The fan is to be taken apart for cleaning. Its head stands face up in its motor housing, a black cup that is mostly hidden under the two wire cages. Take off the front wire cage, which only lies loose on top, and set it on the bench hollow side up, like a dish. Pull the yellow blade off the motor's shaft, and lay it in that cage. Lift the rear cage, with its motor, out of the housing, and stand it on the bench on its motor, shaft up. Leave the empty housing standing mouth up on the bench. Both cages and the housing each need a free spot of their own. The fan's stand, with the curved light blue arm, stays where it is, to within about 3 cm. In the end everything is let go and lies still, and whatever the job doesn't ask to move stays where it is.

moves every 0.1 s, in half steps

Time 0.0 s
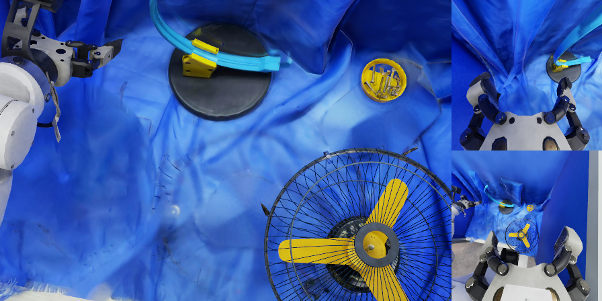C573 R559615285500560580600500500121e610602182 L450705360525559577595500469120e409693240

R498500506496504502500 L503496490503502495460
R495498514492508504500 L506492477506504492460
R495496528484514506500 L510486451512508484460
R492498539477520508500 L514480432516510477460
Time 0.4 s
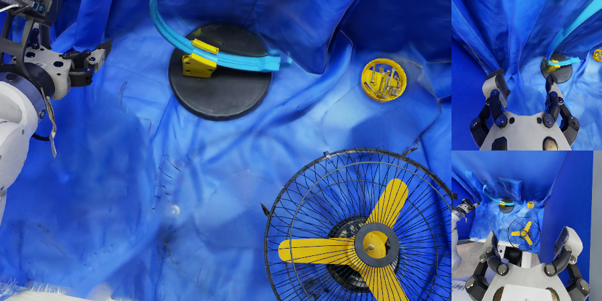C573 R558615288503567574600504492121e605594185 L452702354533551579593494465070e408695232

R490502542471522509500 L512482418519512474465
R488506541470522511500e430410546 L513480416519512474479
R491512537470524511500e427420544 L511482415519512474493
R497514535471526509500 L515480417520512472500
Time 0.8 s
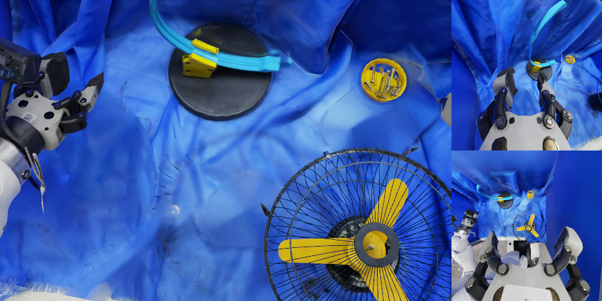C573 R556616296508581558597508475121e593577194 L456696338549530582587482454043e406695212

R495524528471526509500 L513484416517512473500
R494530525470524511500 L513484416517512473500
R493540517470524511500e435462547 L513482419519512474500
R495546514472524512500e434466541 L513484419519512474500
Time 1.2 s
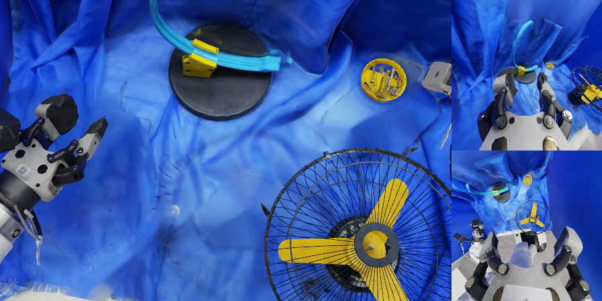C573 R553622300508592539590510458121e583570205 L459690321561507579578473443042e406690194

R502558504473526508500 L515484420518512471500
R503570495471526509500 L515486420518514471500
R502592477470522511500 L514488422517514473500
R503604465472522512500e491502526 L514490422516512474500
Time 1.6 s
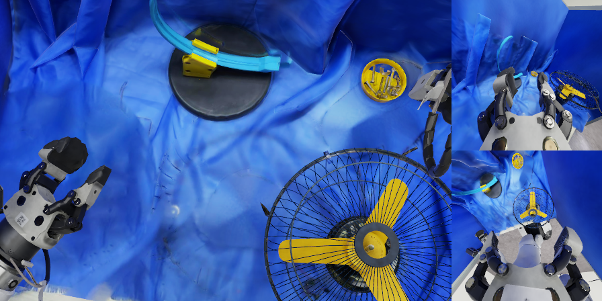C573 R553637298506598519581507442121e579569212 L462685305567482572565469431042e406685183

R505612455476518510500e490498510 L516488423517512473500
R513608448480514503500 L517488424517514473500
R512606442485512504500 L516488426517514473500e469480488
R508604440487510505500 L516486426518512471500e457482499
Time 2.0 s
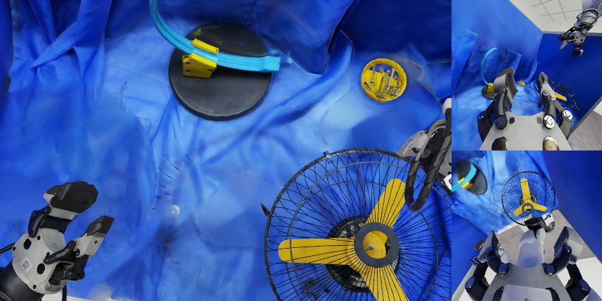C573 R555658288503600507574503433121e580570214 L465680290567458561552468421042e406682178

R509602435488506504500e500500497 L520492423517514473500
R510602434490506503500e487492498 L520490426517516473500
R516586440493506500500 L516490440513512478500e468498517
R512572445494504501500 L513490450511510481500e455498525
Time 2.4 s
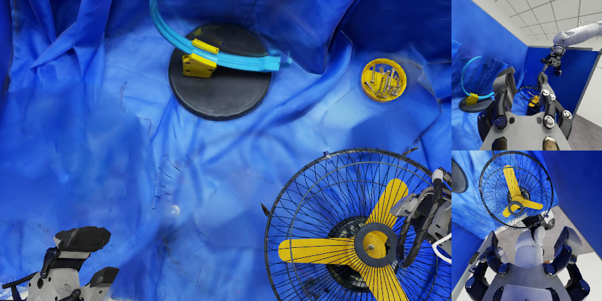C573 R557677277501600503572501430121e580570214 L468677276562440550540470413042e401680179

R507550463e477488505 L512494462509510487500
R504536473e460482508 L509498477506506492500
R509514487 L503500490e481500516
R505504493 Le481498513
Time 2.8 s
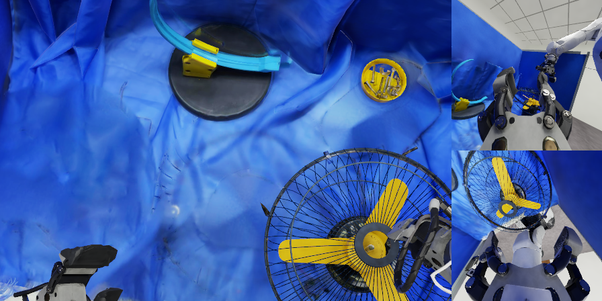C573 R557683272500600501572500430121e577569214 L469676272561435545535471411042e397680182

hold
hold
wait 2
Re471488506
Re443478508
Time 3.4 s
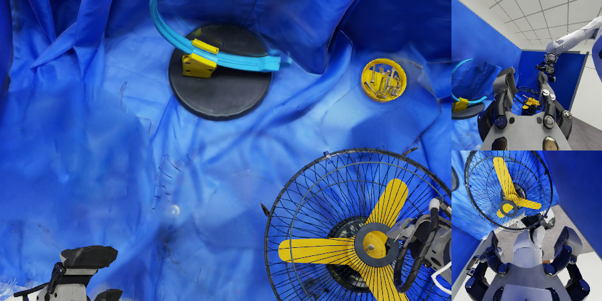C573 R557683273500600502572501430121e573567215 L469676272561435545535471411042e396680183

R504500498e429476511
R506500499e429480511
R504500498
R504500498
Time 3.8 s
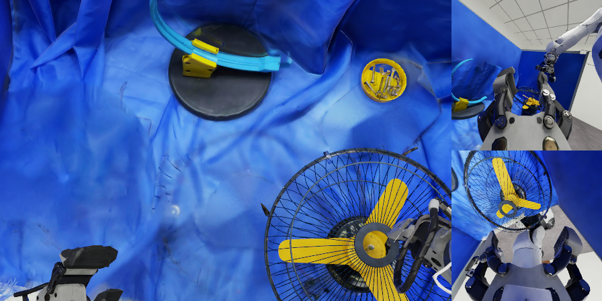C573 R557683272501600501572500430121e562564216 L469676272561435545535471411042e396680183

hold
hold
R500514500
R500530500
R502554497496500499500
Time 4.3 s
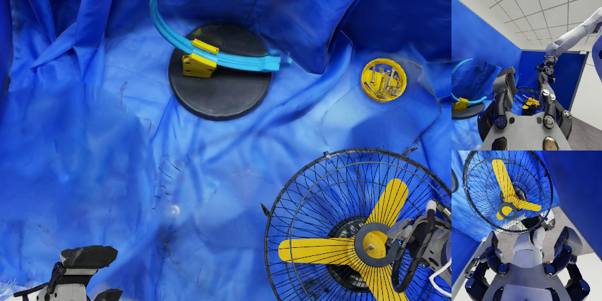C573 R558686273501600502571501430121e563565219 L469676272561435545535471411042e396680183

R502570494
R502570494
R500564493
R499556494
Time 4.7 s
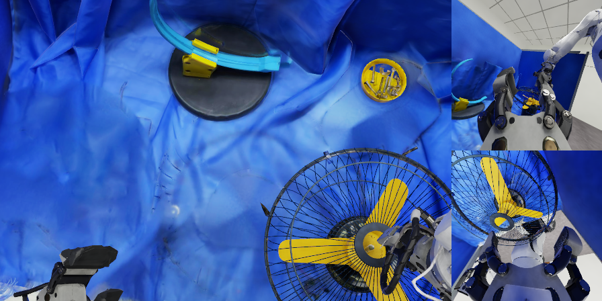C573 R558699273501600501572500430121e565570229 L469676272561435545535471411042e396680183

R499550494
R500538497
R500530497
R498520499
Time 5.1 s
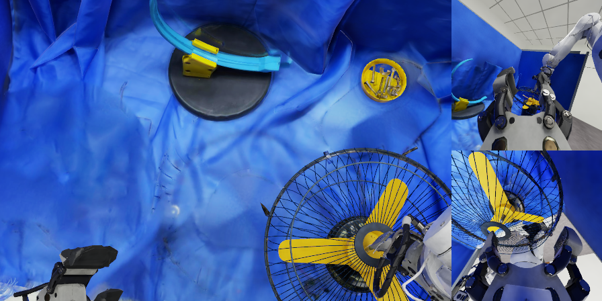C573 R558706272501600500572499430121e565573235 L469676272561435545535471411042e396680183

R498516499
R500508500500500500460
R500504500500500500460
R500502500500500500460
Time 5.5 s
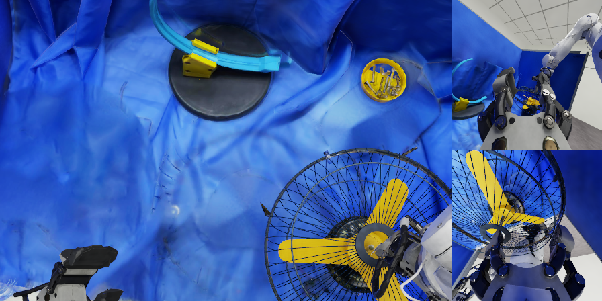C573 R558707272501600500572499430100e566574236 L469676272561435545535471411042e396680183

R500502500500500500460
R500502500500500500460
R500502500500500500460
R500486500
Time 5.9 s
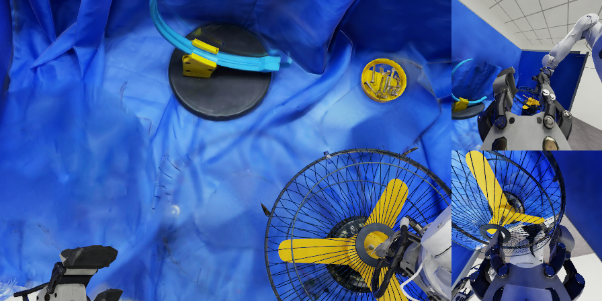C573 R558707272501600500571499430100e566574235 L469676272561435545535471411042e396680183

R500472500
R487442508502498511460
R475424514503496520460
R449420530509496526460
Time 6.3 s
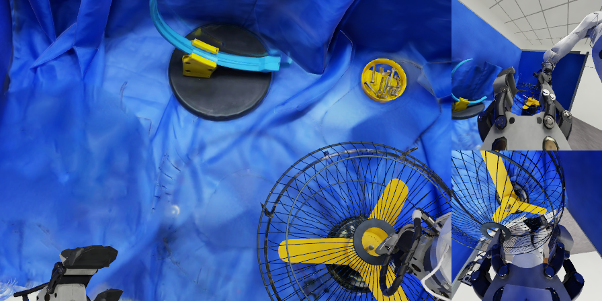C573 R554696273492600500572506431097e567570228 L469676272561435545535471411042e396680183

R428424539508496530460
R409436546507494532490
R406446549508494530490
R400458547508494530490
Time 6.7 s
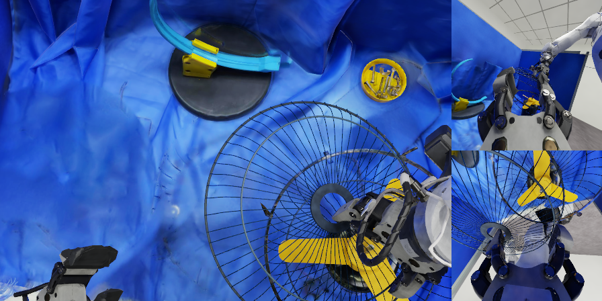C573 R537684281471596504571525434097e570569224 L469676272561435545535471411042e396680183

R397464545506494529490
R396470544505492528490
R394474545506492529490
R393478544505494528490
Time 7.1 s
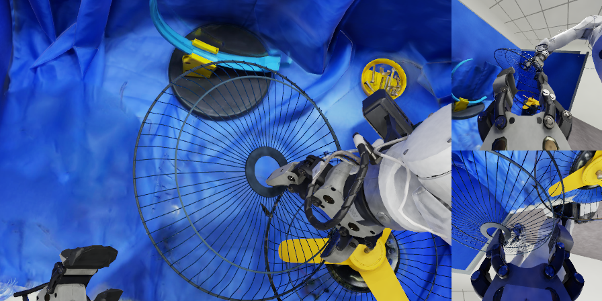C573 R516678290452588507567541438097e570573231 L469676272561435545535471411042e396680183

R393480544505494528490
R393482544505492528490
R394484542503492527490
R407486534504494522490
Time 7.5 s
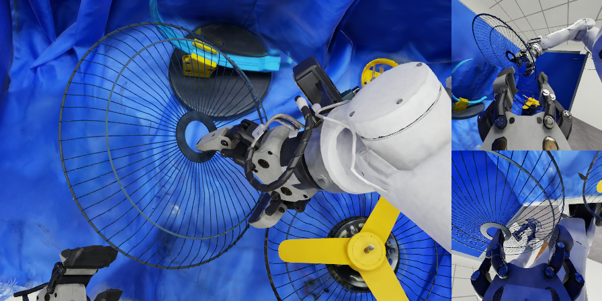C573 R496674299437577507561555442097e568578240 L469676272561435545535471411042e396680183

R420488529503496520490
R446492521501496513490
R462496515501498508490
R480496508
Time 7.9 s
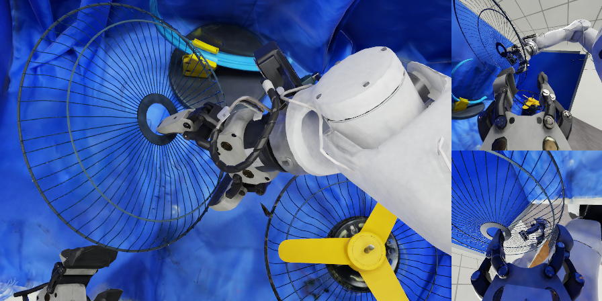C573 R487673303431572507557560444097e565582245 L469676272561435545535471411042e396680183

R492496501
R497496500
R497496500
R497498500
R497498500
R497496500
R497496500
R497498500
hold
R497498500
R497498500
R497498500
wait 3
L510490510
L518482520
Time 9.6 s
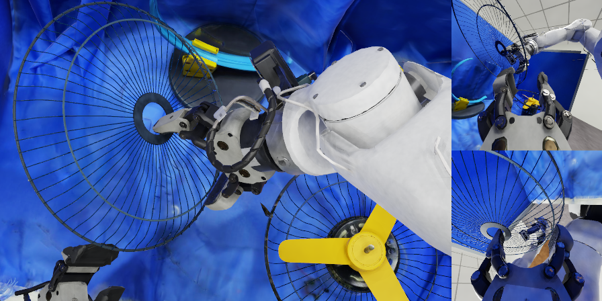C573 R486673303431572507557561444097e565582246 L470676273561435546535471411042e396681184

L526468526501502498500e494514525
L532462528e491516533
L532464520
L526468516
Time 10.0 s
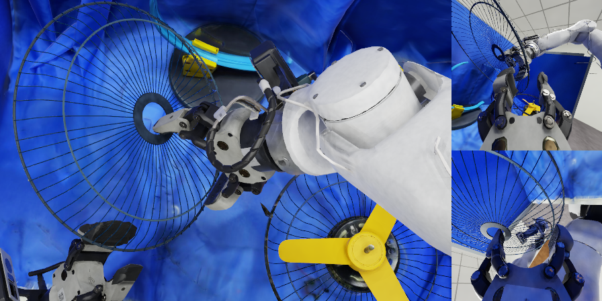C573 R486673303431572507557561444097e565582246 L476670278561435545534470411042e396683188

L516478512
L511484508
L505492503501502498460e492502511
L502494501501502498460e490500510
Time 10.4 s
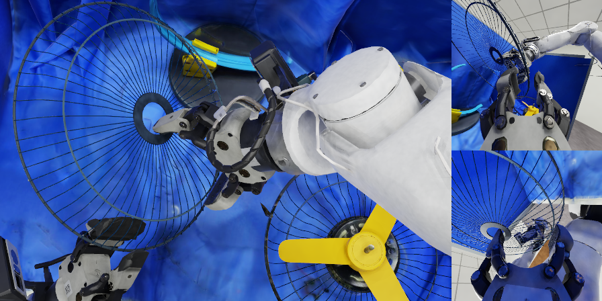C573 R486673303431572507557561444097e565582246 L477667280561435544533471410020e396684189

L501498498500500500470
L500500500500500500491
R500500497500498500460 L500500500500500500495
R500500497500498500460 L500500500500500500495
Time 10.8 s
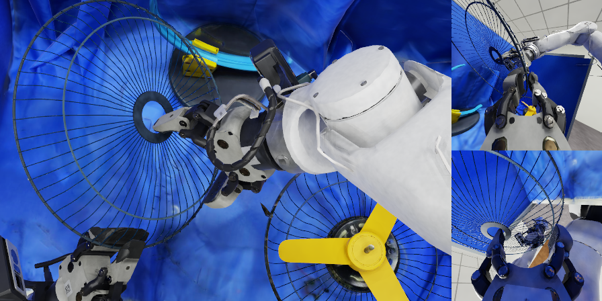C573 R486673303430571508556561444095e565582246 L477667280561435544533471410005e396684190

R500500497500500500460 L500498500500500500495
R501502498498500499526
R500502497498500499526
R498502499500500500523
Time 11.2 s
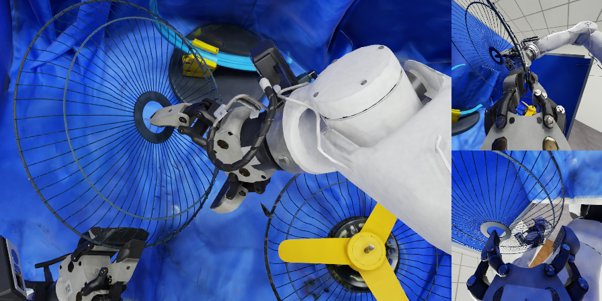C573 R486672303430571507556561444117e565582246 L477667280561435544533471410005e396684190

R500502500500500500506
hold
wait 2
R511492498
R522480496
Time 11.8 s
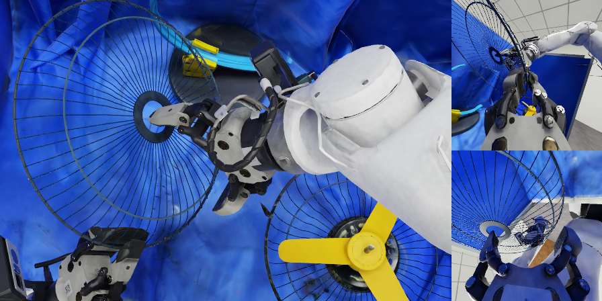C573 R487671302430571506557561444120e566582245 L477667280561435544534471410005e396684190

R530472499
R532472500
R520484502
R508494503 Le493498507
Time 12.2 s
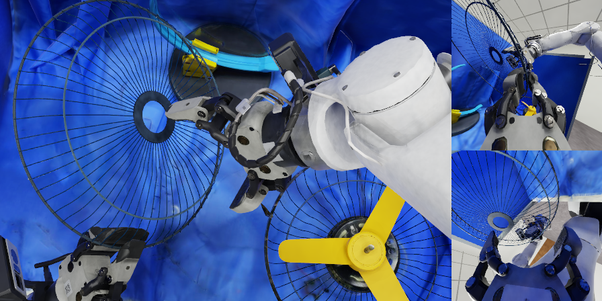C573 R491667302430571507556561444120e568580242 L477667280561435545534471411005e395684190

Le493498507
hold
hold
hold
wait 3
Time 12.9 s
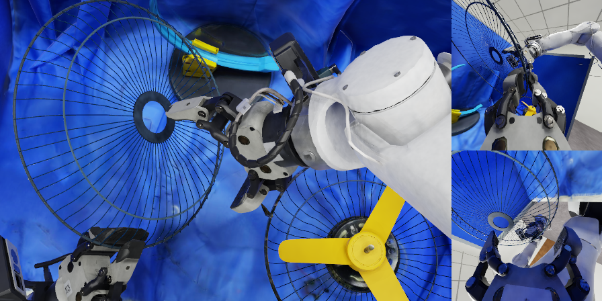C573 R491667302430571507556561444120e568579241 L477667280561435544534471410005e394684190

R516494502502498497460 L498508499501500506495
R529486501503496492460 L497518498501500513495
R554488511510494483460 L493534495501500526495
R570496518516492474460 L490548493502498536495
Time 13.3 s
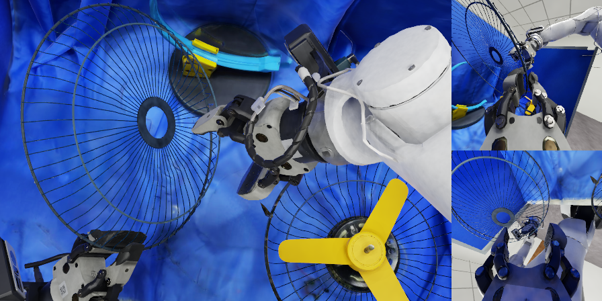C573 R499666303437577508564558449070e568577239 L477672279569442544537476410005e391682190

R578506521518492471468 L486552495502498538495
R575512522518490471482 L485552494502498538495
R575514522516488470495 L485552494504500540495
R574512520518488468500 L485554494503500541495
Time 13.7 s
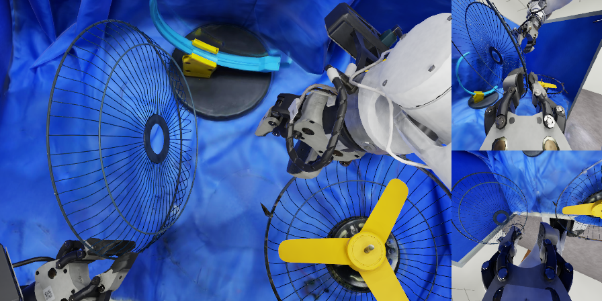C573 R514669307454588514579548462046e566574235 L474682278582462543542489410005e384675189

R572510519518490468500 L483552496503498541495
R573510518518490468500 L482550494504498540495
R574510516518490468500 L481548496502500538495
R574510516518488468500 L481548499501500540495
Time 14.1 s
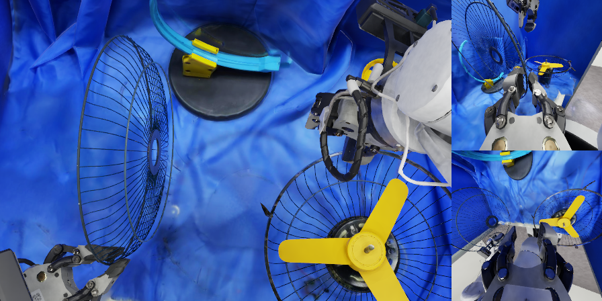C573 R529671311474594523591532474045e563571233 L471693278589485543544504410005e378669188

R574512516516488470500 L481546499503498541495
R577512516516490470500 L480546498504498540495
R580512515516490470500 L480546498502500538495
R580512515516488470500 L478544499502500538495
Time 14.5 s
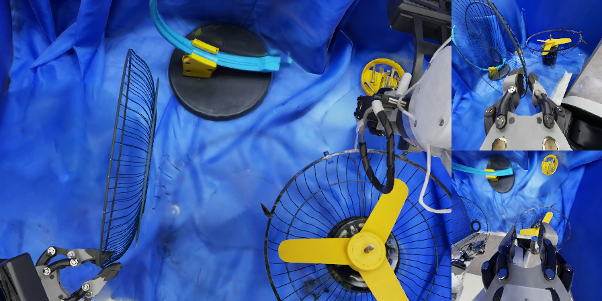C573 R545674315492594533598514485045e560570231 L467703278590510543541518411005e374664188

R570512513514490473500 L477542501504500540495
R559510510511492478500 L476542503504500540495
R540508506508496486500 L475540504504500540495
R527506504507498490500 L475538504504498540495
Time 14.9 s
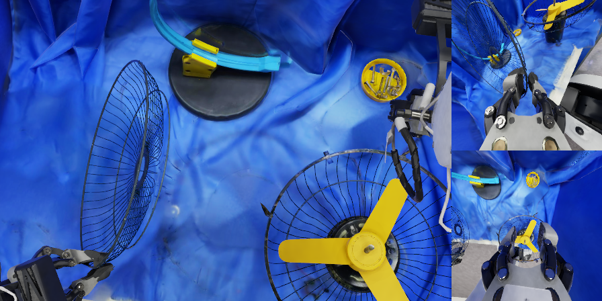C573 R556676317503591540599501490045e559569230 L462712279583534544534531411005e371660188

R510504500 L474538506502498538495
L472538505502500538495
L471538506504500540495
L471536506502500538495
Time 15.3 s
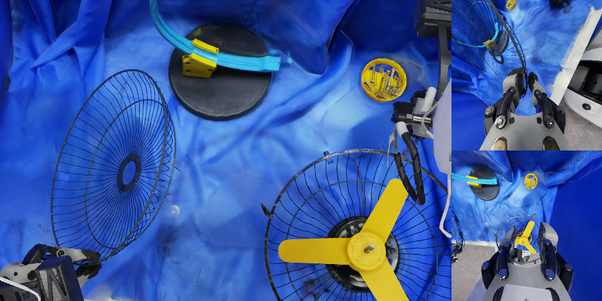C573 R557676317504591541600500490045e559569230 L456720280570555545525541412005e369658190

L469536505502500538495
L470536508505500538496
L467536508503500537495
L466536510502500538495e492508529
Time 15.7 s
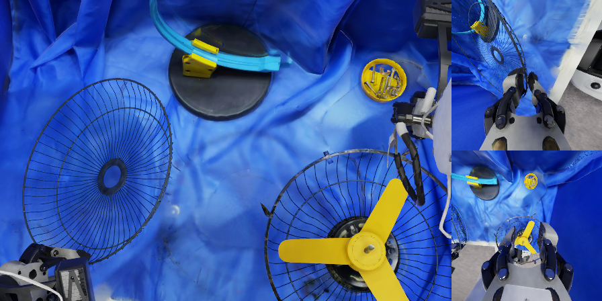C573 R557676317504591541600500490045e559569230 L449728281552572547513548413005e368660193

L462534512504500540495e494512530
L463534511505502538495
L461538514505500538495
L458540517504500540495
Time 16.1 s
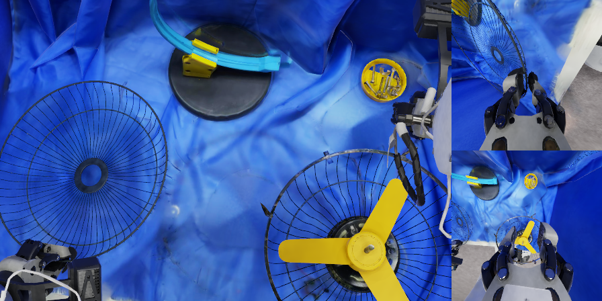C573 R557676317504591541600500490045e559569230 L440736284530582549498552415005e368663198

L462542519503500537495
L467542523503500534495
L474540526501498526495
L483534527502498518495
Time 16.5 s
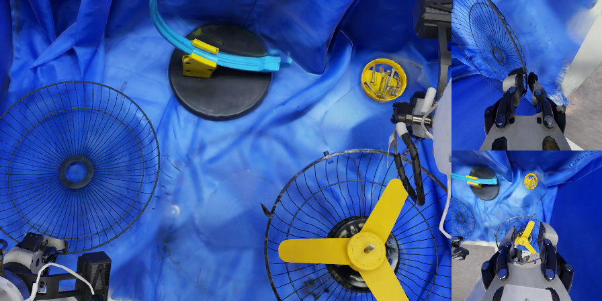C573 R557676317504591541600500490045e559569230 L434744288512586550487552415005e371670203

L490526517501498508495
L495522507
L496516502
L496514499
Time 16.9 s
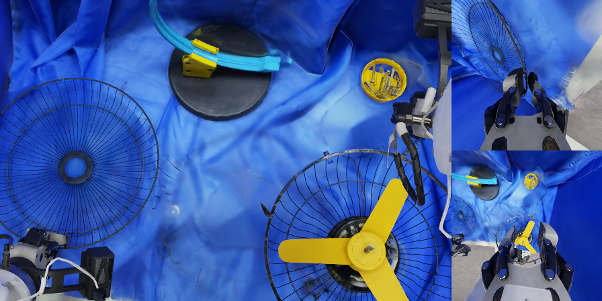C573 R557676317504591541600500490045e559569230 L433747290511585551486552416005e373672204

L496510499499500502531
L497508498499500502531
L496504499499500502524
L497504498499500502506
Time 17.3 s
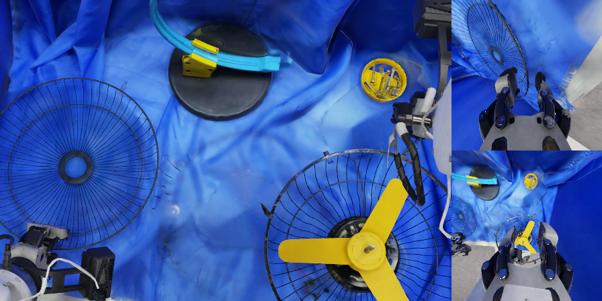C573 R557676317504591541600500490045e559569230 L433747290511585551486552416034e373672205

L496504499
L496504499
L494504498
L495504497
L495504497
L495504497
L495504497
L495504497
L497504498
L496504499
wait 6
L499484492
L497468480
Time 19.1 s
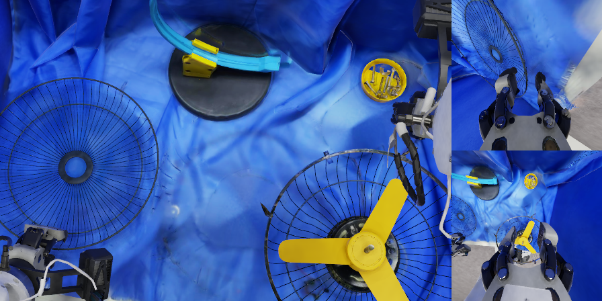C573 R557676317504591541600500490045e559569230 L432746289510586551486552416034e373671204

L512444476496498492500
L523430477492496487500
L543436494488492479500
L562452502482490470500e516528519
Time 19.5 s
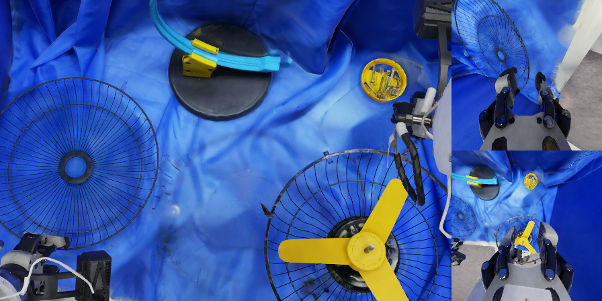C573 R557676317504591541600500490045e559569230 L439736284518589542495544410034e373671201

L568458514482490467535e516532536
L565460519483490468535
L567462516483490468524
L567466513480488469506e518528544
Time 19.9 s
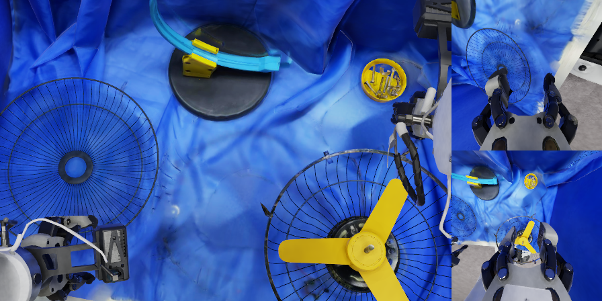C573 R557676317504591541600500490045e559569230 L453729285536588531511529405069e378678207

L568466514480488469500e512522553
L567466513481490472500
L576462510480490469500
L582460509482490467500
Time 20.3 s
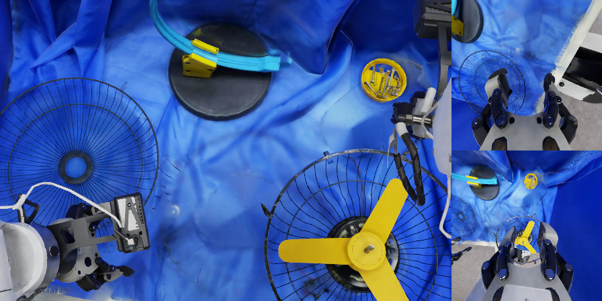C573 R557676317504591541600500490045e559569230 L467722286553582521522511403069e383684216

L591456506482490467500e535528540
L599452502479490468500e538526544
L606446496482492470500
L609444494485492472500
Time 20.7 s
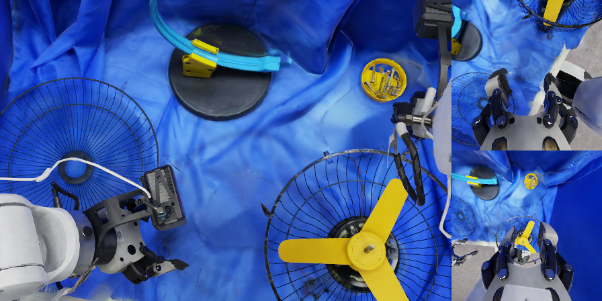C573 R557676317504591541600500490045e559569230 L487712286568572515530491405069e392689223

L614442488487492476500
L614442485491494479500e557520548
L616444485496498482500e555514554
L615452486499500487500
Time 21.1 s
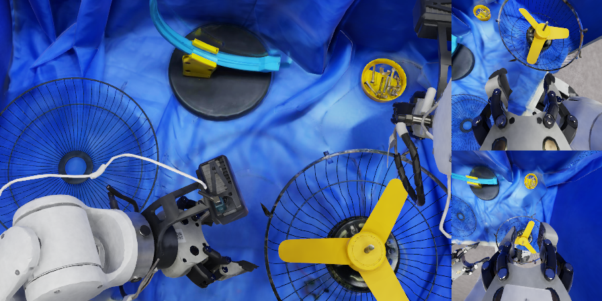C573 R557676317504591541600500490045e559569230 L509702283576563515533481408069e405694230

L622462484505500489500
L624474485509502491500
L625492486512506494500e573502542
L623506492517506497500e570496543
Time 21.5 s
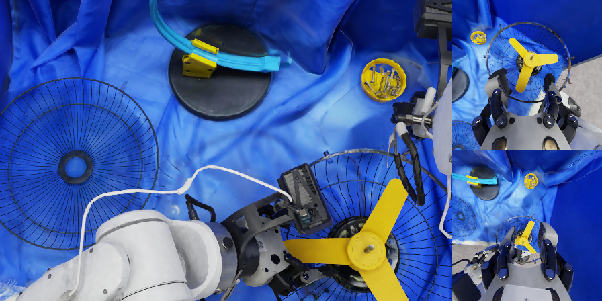C573 R557676317504591541600500490045e559569230 L533699282579558519532487406069e420696237

L606520496518508503500
L591524496518508503500
L562522500515506503500
L542518496510506503500
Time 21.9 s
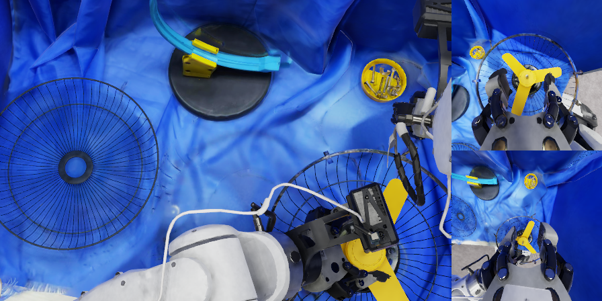C573 R557676317504591541600500490045e559569230 L548704282579557522528498404069e430695241

L520506499504502501500
L508500499
L503496500
hold
L503496500
L503496500
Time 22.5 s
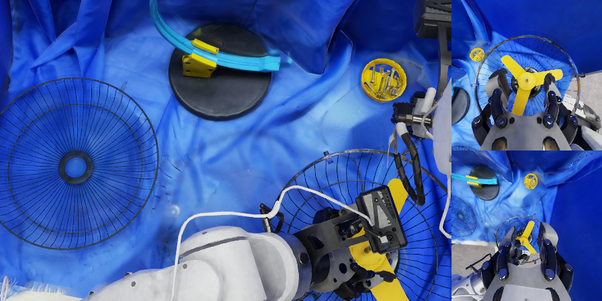C573 R557676317504591541600500490045e559569230 L550704282579557522528499404069e431695241

hold
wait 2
L502510501
L502524501
L503538500
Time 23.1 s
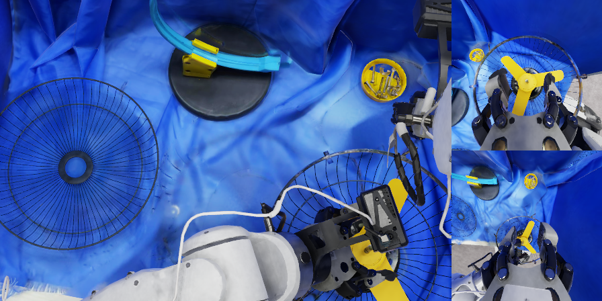C573 R557676317504591541600500490045e559569230 L551706282579557522528499404069e431695241

L501550498
L498548499
L497544498
L497534498
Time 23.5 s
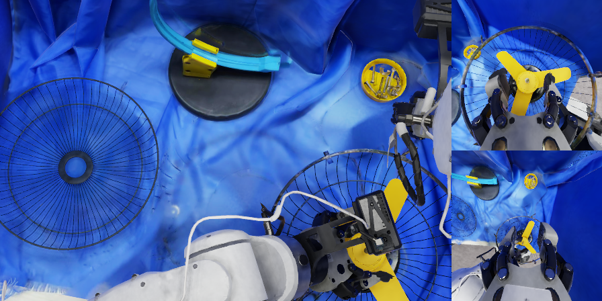C573 R557676317504591541600500490045e559569230 L551714283579557522528499404069e430696240

L498530496
L498520499
L498514496
L498508499502502501460
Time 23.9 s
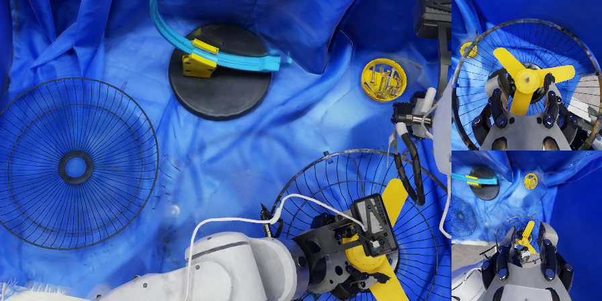C573 R557676317504591541600500490045e559569230 L551717282579557522528499404064e429696240

L500506497500502500460
L498504499500500500460
L497504500500500500460
L497504500500500500460
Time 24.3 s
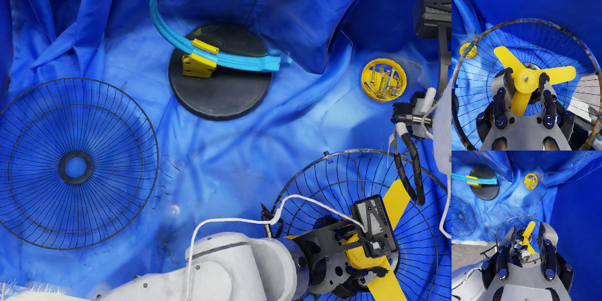C573 R557676317504591541600500490045e559569230 L551717282579557522527499404049e429696240

L498504499500500500460
L497498498
L497492498
L498474499
L500458500
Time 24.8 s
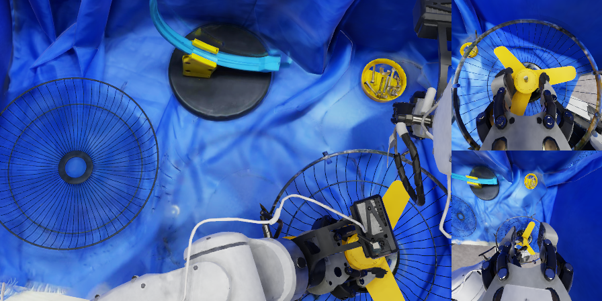C573 R557676317504591541600500490045e559569230 L550715282579558522527499404049e429696240

L502436501
L502424501
L503432502
L503448502
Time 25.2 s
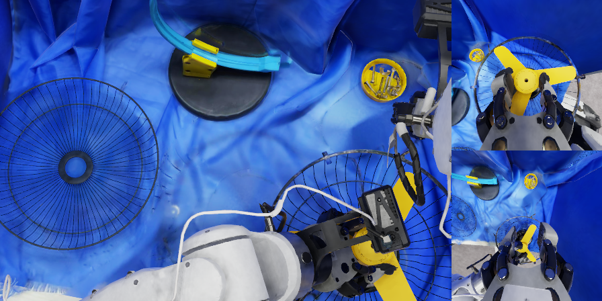C573 R557676317504591541600500490045e559569230 L550704282579558522527499404049e432695242

L500472503
L502486501
L500496500
hold
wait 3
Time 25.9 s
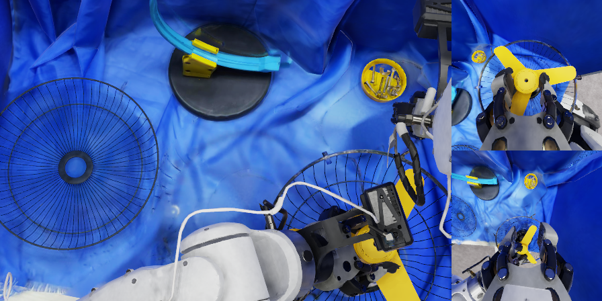C573 R557676317504591541600500490045e559569230 L551701282579557522527499404049e432695243

hold
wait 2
L486498510500496500490
L473496518500494500490
R500502497 L442494537498488499490
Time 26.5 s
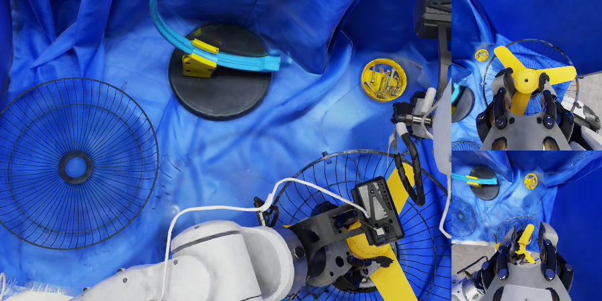C573 R557676317504591541600500490045e559569230 L547700284579557524530499405049e430695242

R499504494 L419492548497482498490
R496510488500498500500 L403492557497478498490
R496516482500496500500 L400492554497478498490
R492522473497494500500 L397496555497478498490
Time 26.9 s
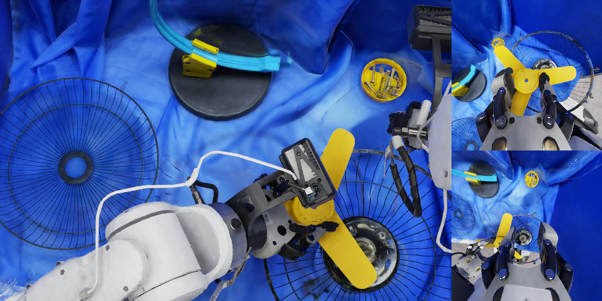C573 R556679314504591541600499493045e559569230 L529698295576556534543496410049e418695239

R492526467499494502500 L397500552497476498490
R489530463500494500500 L394504550497474500490
R490534459500494500500 L394506545497476500490
R488536457499492502500 L393514540498474499490
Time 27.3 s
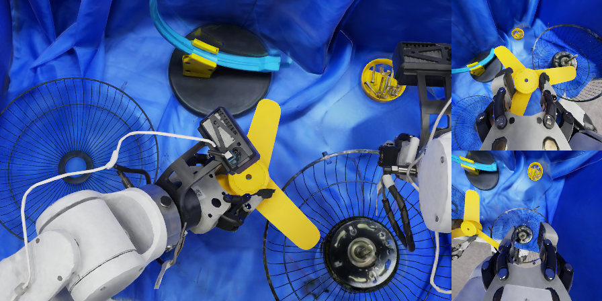C573 R553685307501591542600500498045e559568229 L508699305569556546558494419049e407694233

R488536455499492502500 L392520538498472499490
R490536456498494499500 L390530530499474502490
R488536455498492499500 L390534527499474502490
R488536455500492500500 L392542524498474503490
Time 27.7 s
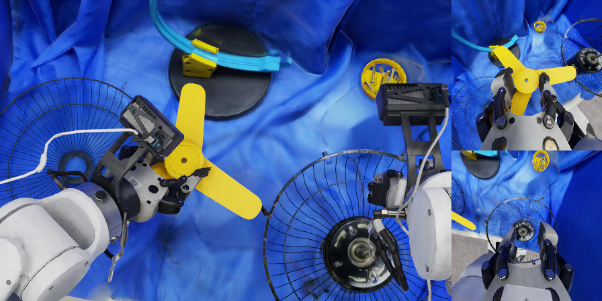C573 R551691299499591542600499503045e560568229 L487704312559556558572494431049e396692223

R489538453497492500500 L392546524498476503490
R488538455497492500500 L396550522499478504490
R488536457499492502500 L396556522499478504490
R490534459497494500500 L397564520499478504490
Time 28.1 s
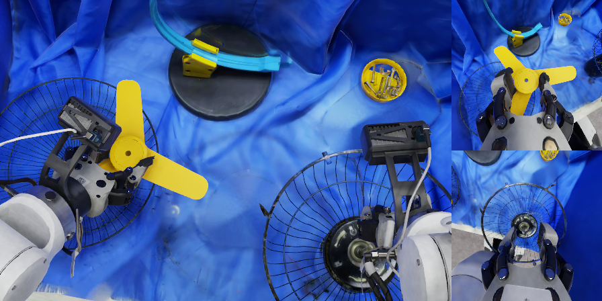C573 R549698291497591542600500509045e560569231 L467713317549556567582496443049e389688213

R492532463497496500500 L397568517499478504490
R492528470 L401572515499480504490
R494524471497496500500 L404572515499482504490
R495518477 L420568512499484504490
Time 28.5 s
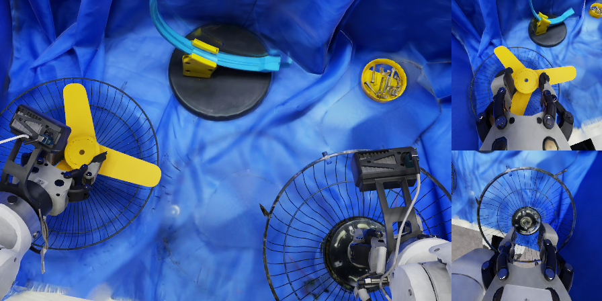C573 R547702285495591541599500512045e561571233 L449725321538556573589498455049e387685206

R497516480 L437564509499488504490
R498512486500498500500 L462550505499494502490
R500510490 L477538501
R502506494 L491520499
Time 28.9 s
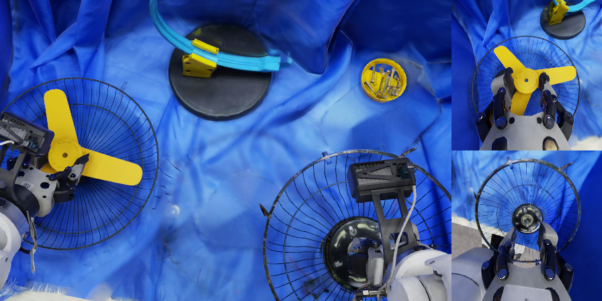C573 R546704283495591541599500513045e561571234 L442733323535557575591499458049e387685205

R501502496 L497510498e509506494
R501502498 Le510506497
hold
L498504499
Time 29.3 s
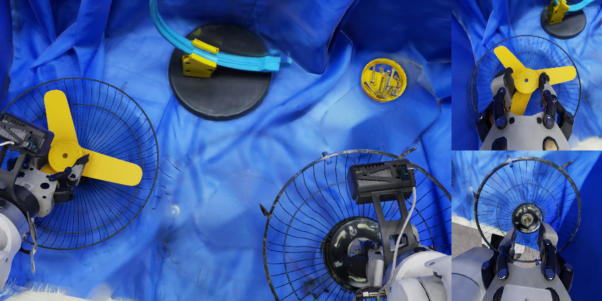C573 R547705283495591541599500513045e561572234 L442734323535557575591499458049e388685204

L498504499
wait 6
R498512499
R498526499
R498544496 L499510502
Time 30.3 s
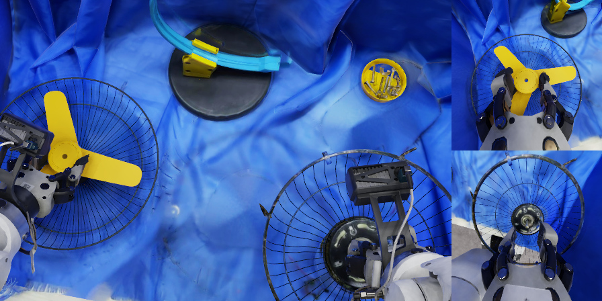C573 R546708283494591542599500513045e561574238 L442734322535557574591499459049e388685204

R498552496 L499520504
R499550494 L499528504
R499544494 L502528504
R500536497 L502524504
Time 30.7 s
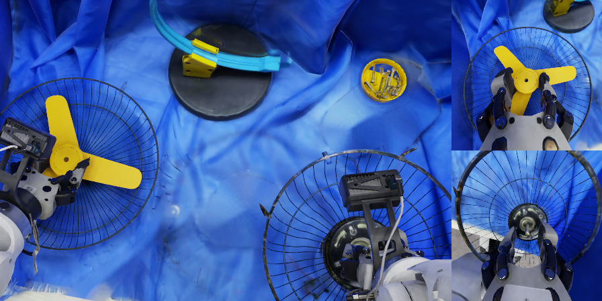C573 R546717283494591541599500513045e562581246 L441740323534557574591499459049e389686205

R500530497 L503518502
R501520498 L503510502
R501512498 L503506502
R501506498500500500460 L503502502500498500527
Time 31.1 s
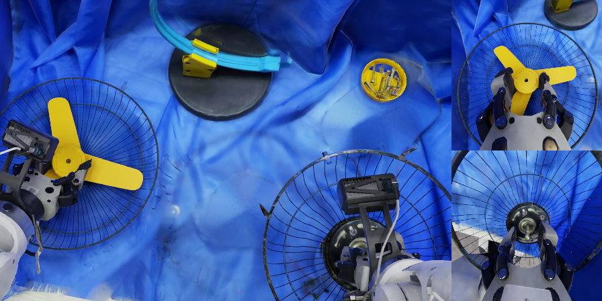C573 R546720283494591541599500513039e562584249 L441742323534557574591499459050e389686205

R501502498500500500460 L502500501500498500527
R501500498498500499467 L503500502500500500523
R498500499498500499487 L503498502500500500506
R500500500500500500494
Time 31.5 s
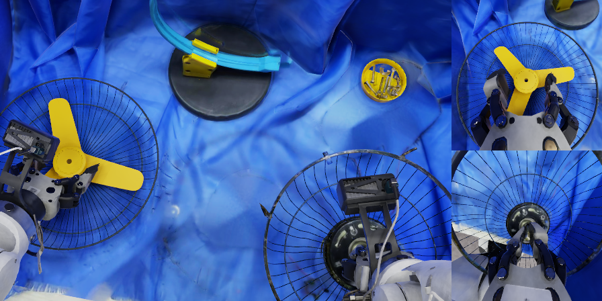C573 R546720283495591541599500513007e562584249 L441743323534558574591499459074e390687205

R500500500500500500494
R500500500500500500494 L500496503
R500494503 L500482503503500500535
R499490504 L502468501503500500535
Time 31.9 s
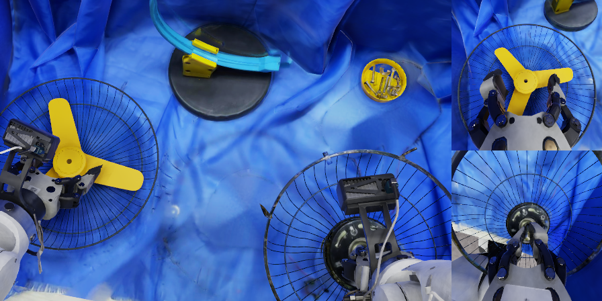C573 R546720282495591540599500513007e562584248 L442741323534557575591499459094e389686205

R500476507 L500438500500500500524
R498464513 L500414500500500500506
R497448518 L499408504
R497438515 L500420503
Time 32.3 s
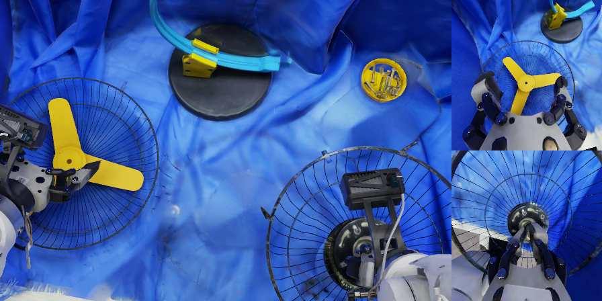C573 R547714282495592539599500513007e562579243 L442726323534558574591499460109e387685204

R496430509 L500446500
R495424507 L500462500
R497440505 L498484499
R497456505 L500492500
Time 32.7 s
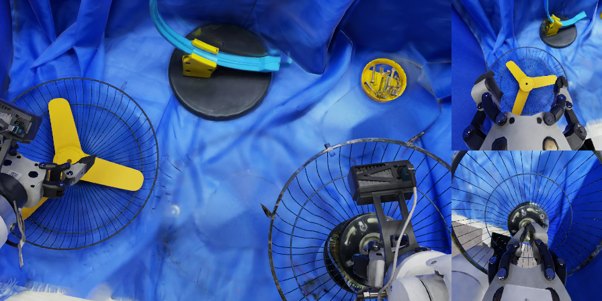C573 R547703282495592539599500513007e561571233 L442720323534557575591499459109e386684205

R497476505
R495486507
R496492509
R496492509
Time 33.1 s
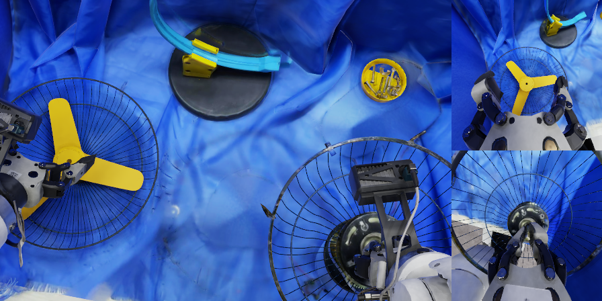C573 R547702282495592540599500513007e561570230 L442720323534557575591499459109e386684205

R497494508
R498494506
R498496506
R498496506
R498496506
R498496506
R498496506
R498496506
R499496504
R499498504
hold
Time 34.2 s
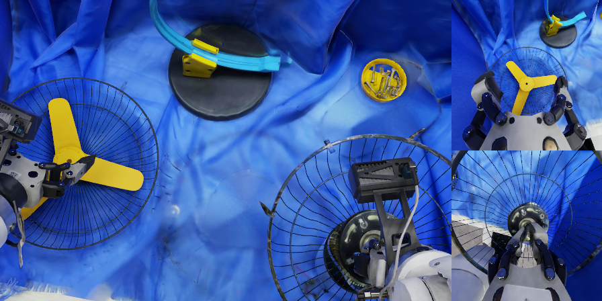C573 R546701282495591540599500513007e561569230 L442720323534557575591499459109e386684205

hold
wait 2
R490498500500496500494
R480498501500492500494
R454494502499482502494
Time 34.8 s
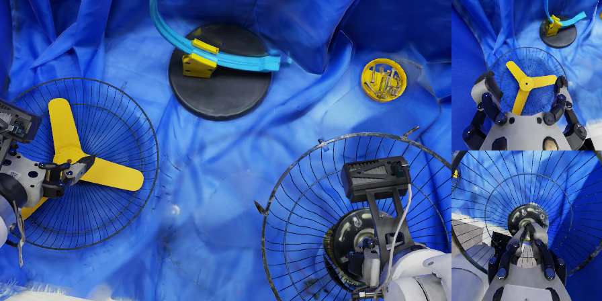C573 R543701283493591540599500517007e560569230 L442720323534557575591499459109e386684205

R436492504496476502494
R415494506498468503494
R408496506498464503494
R402504499498462503494
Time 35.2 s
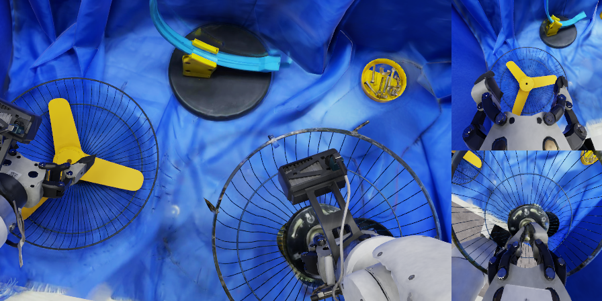C573 R527699284482592536592503538007e556570233 L442720323534557575591499459109e386684205

R405512499498464503494
R412524496498464503494
R416532494499462502494
R422544489500462500494
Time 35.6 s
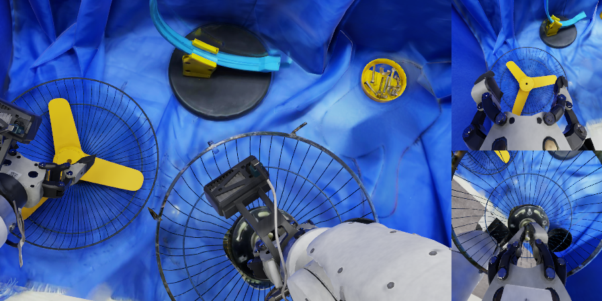C573 R510704283472591530579504561007e549574240 L442720323534557575591499459109e386684205

R424550486499462502494
R435558474500464500494
R443564467501464498494
R455568456501464498494e485556553
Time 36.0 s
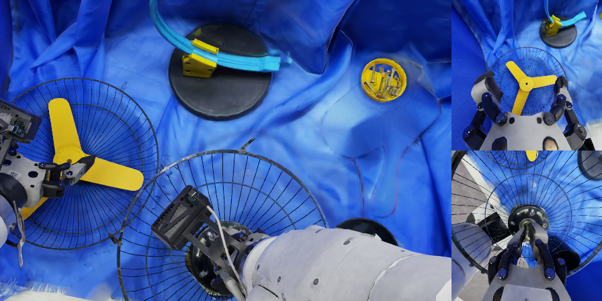C573 R498715279466591524560502580007e541583249 L442720323534557575591499459109e386684205

R464570450501466498494e497562552
R474568454498476499494
R480566459498480499494
R491554474501486498494e509554536
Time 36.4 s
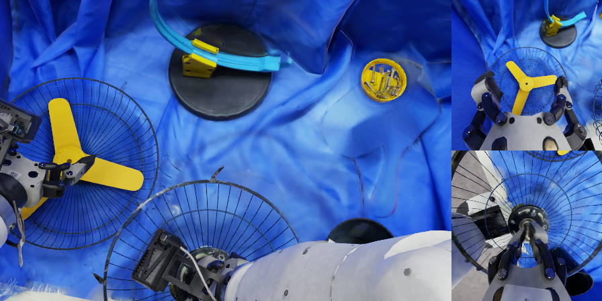C573 R493727272463591519545500589007e539593258 L442720323534557575591499459109e386684205

R500542486500492497494e528550532
R499530492
R496522492
R500516493e522526513
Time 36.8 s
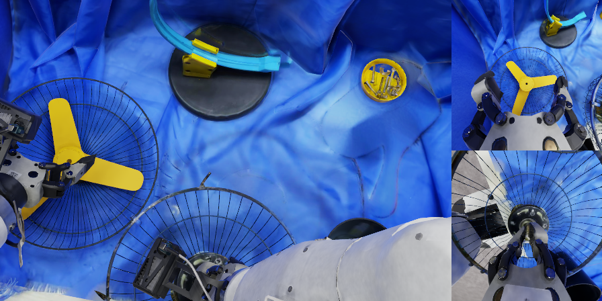C573 R493733271463591518543500590007e542600262 L442720323534557575591499459109e386684205

R502514494e530524514
R499508494499502502534
R496502492499500502534
R500502490498498499526
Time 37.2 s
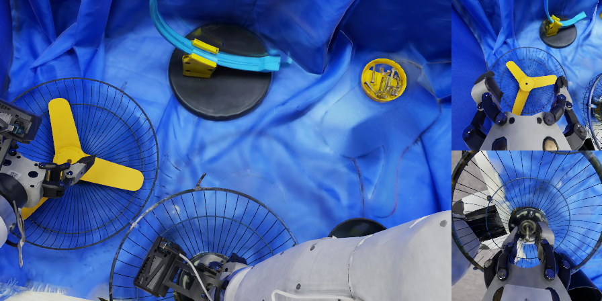C573 R492733272462591519544500590036e545602263 L442720323534557575591499459109e386684205

R505506489497498498507
R505506489
R504506491
R507506490
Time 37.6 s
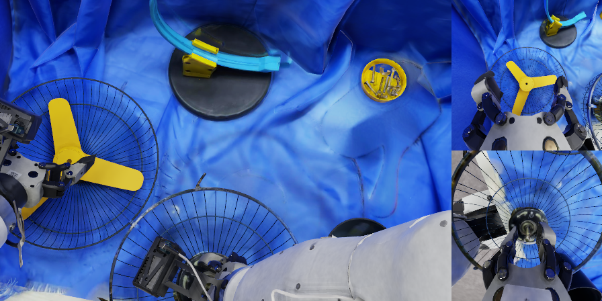C573 R492733272462591519544500590039e546602263 L442720323534557575591499459109e386684205

R507490490497500498540
R507476490497500498540
R506444502498500499540
R507420507498500499539
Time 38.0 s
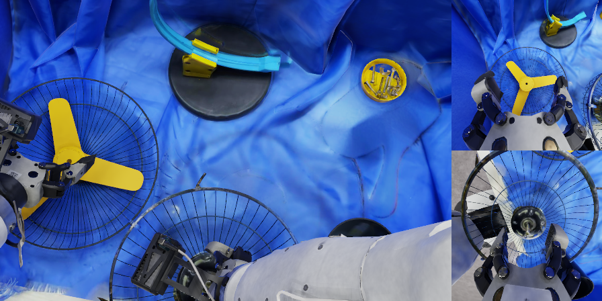C573 R492726272462591518544501590089e548596260 L442720323534557575591499459109e386684205

R508418523501500498528
R511432530501500498514
R511458523e523472477
R510476517
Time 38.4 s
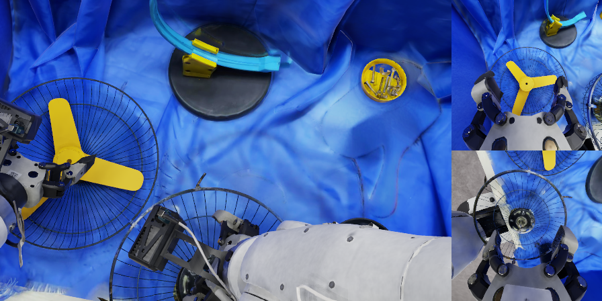C573 R493713278462591519544500590110e552587253 L442720323534557575591499459109e386684205

R506494502
R505500496
R504504491
R506506492
R506506492
R506506492
R507506490
R507506490
R504504491
R505504493
R505504493
R505504493
R505504493
R505504493
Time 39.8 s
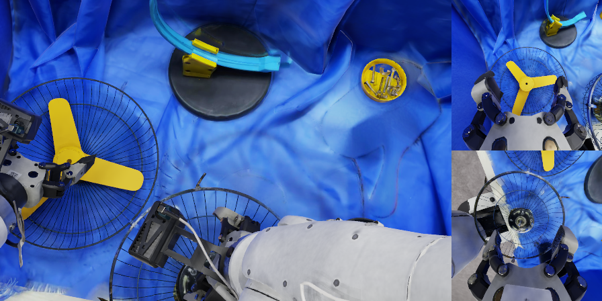C573 R493712278462591518544500590110e553586252 L442720323534557575591499459109e386684205

R503504495
R502504497
hold
hold
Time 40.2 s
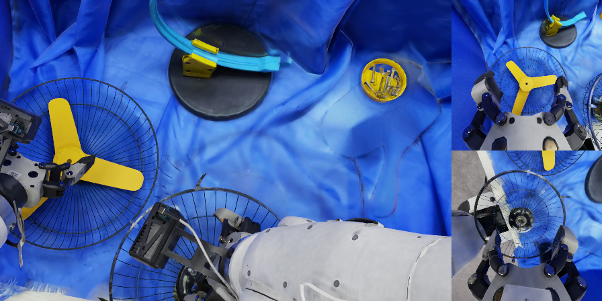C573 R494713278462591518544500590110e553586252 L442720323534557575591499459109e386684205

hold
hold
hold
hold
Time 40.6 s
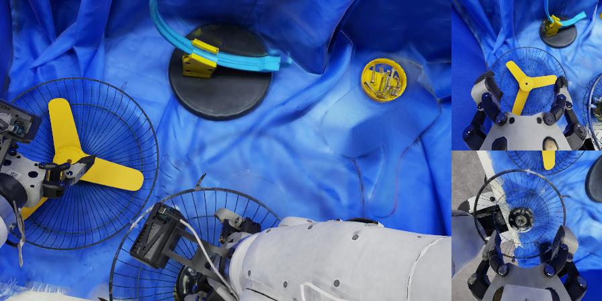C573 R494713278462591518544500590110e553586253 L442720323534557575591499459109e386684205

hold
hold
hold
hold
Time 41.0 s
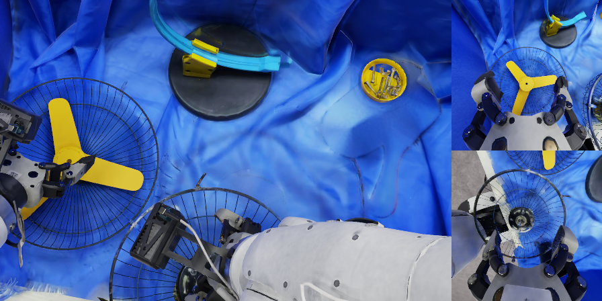C573 R494713278462591518544500590110e553586253 L442720323534557575591499459109e386684205

done
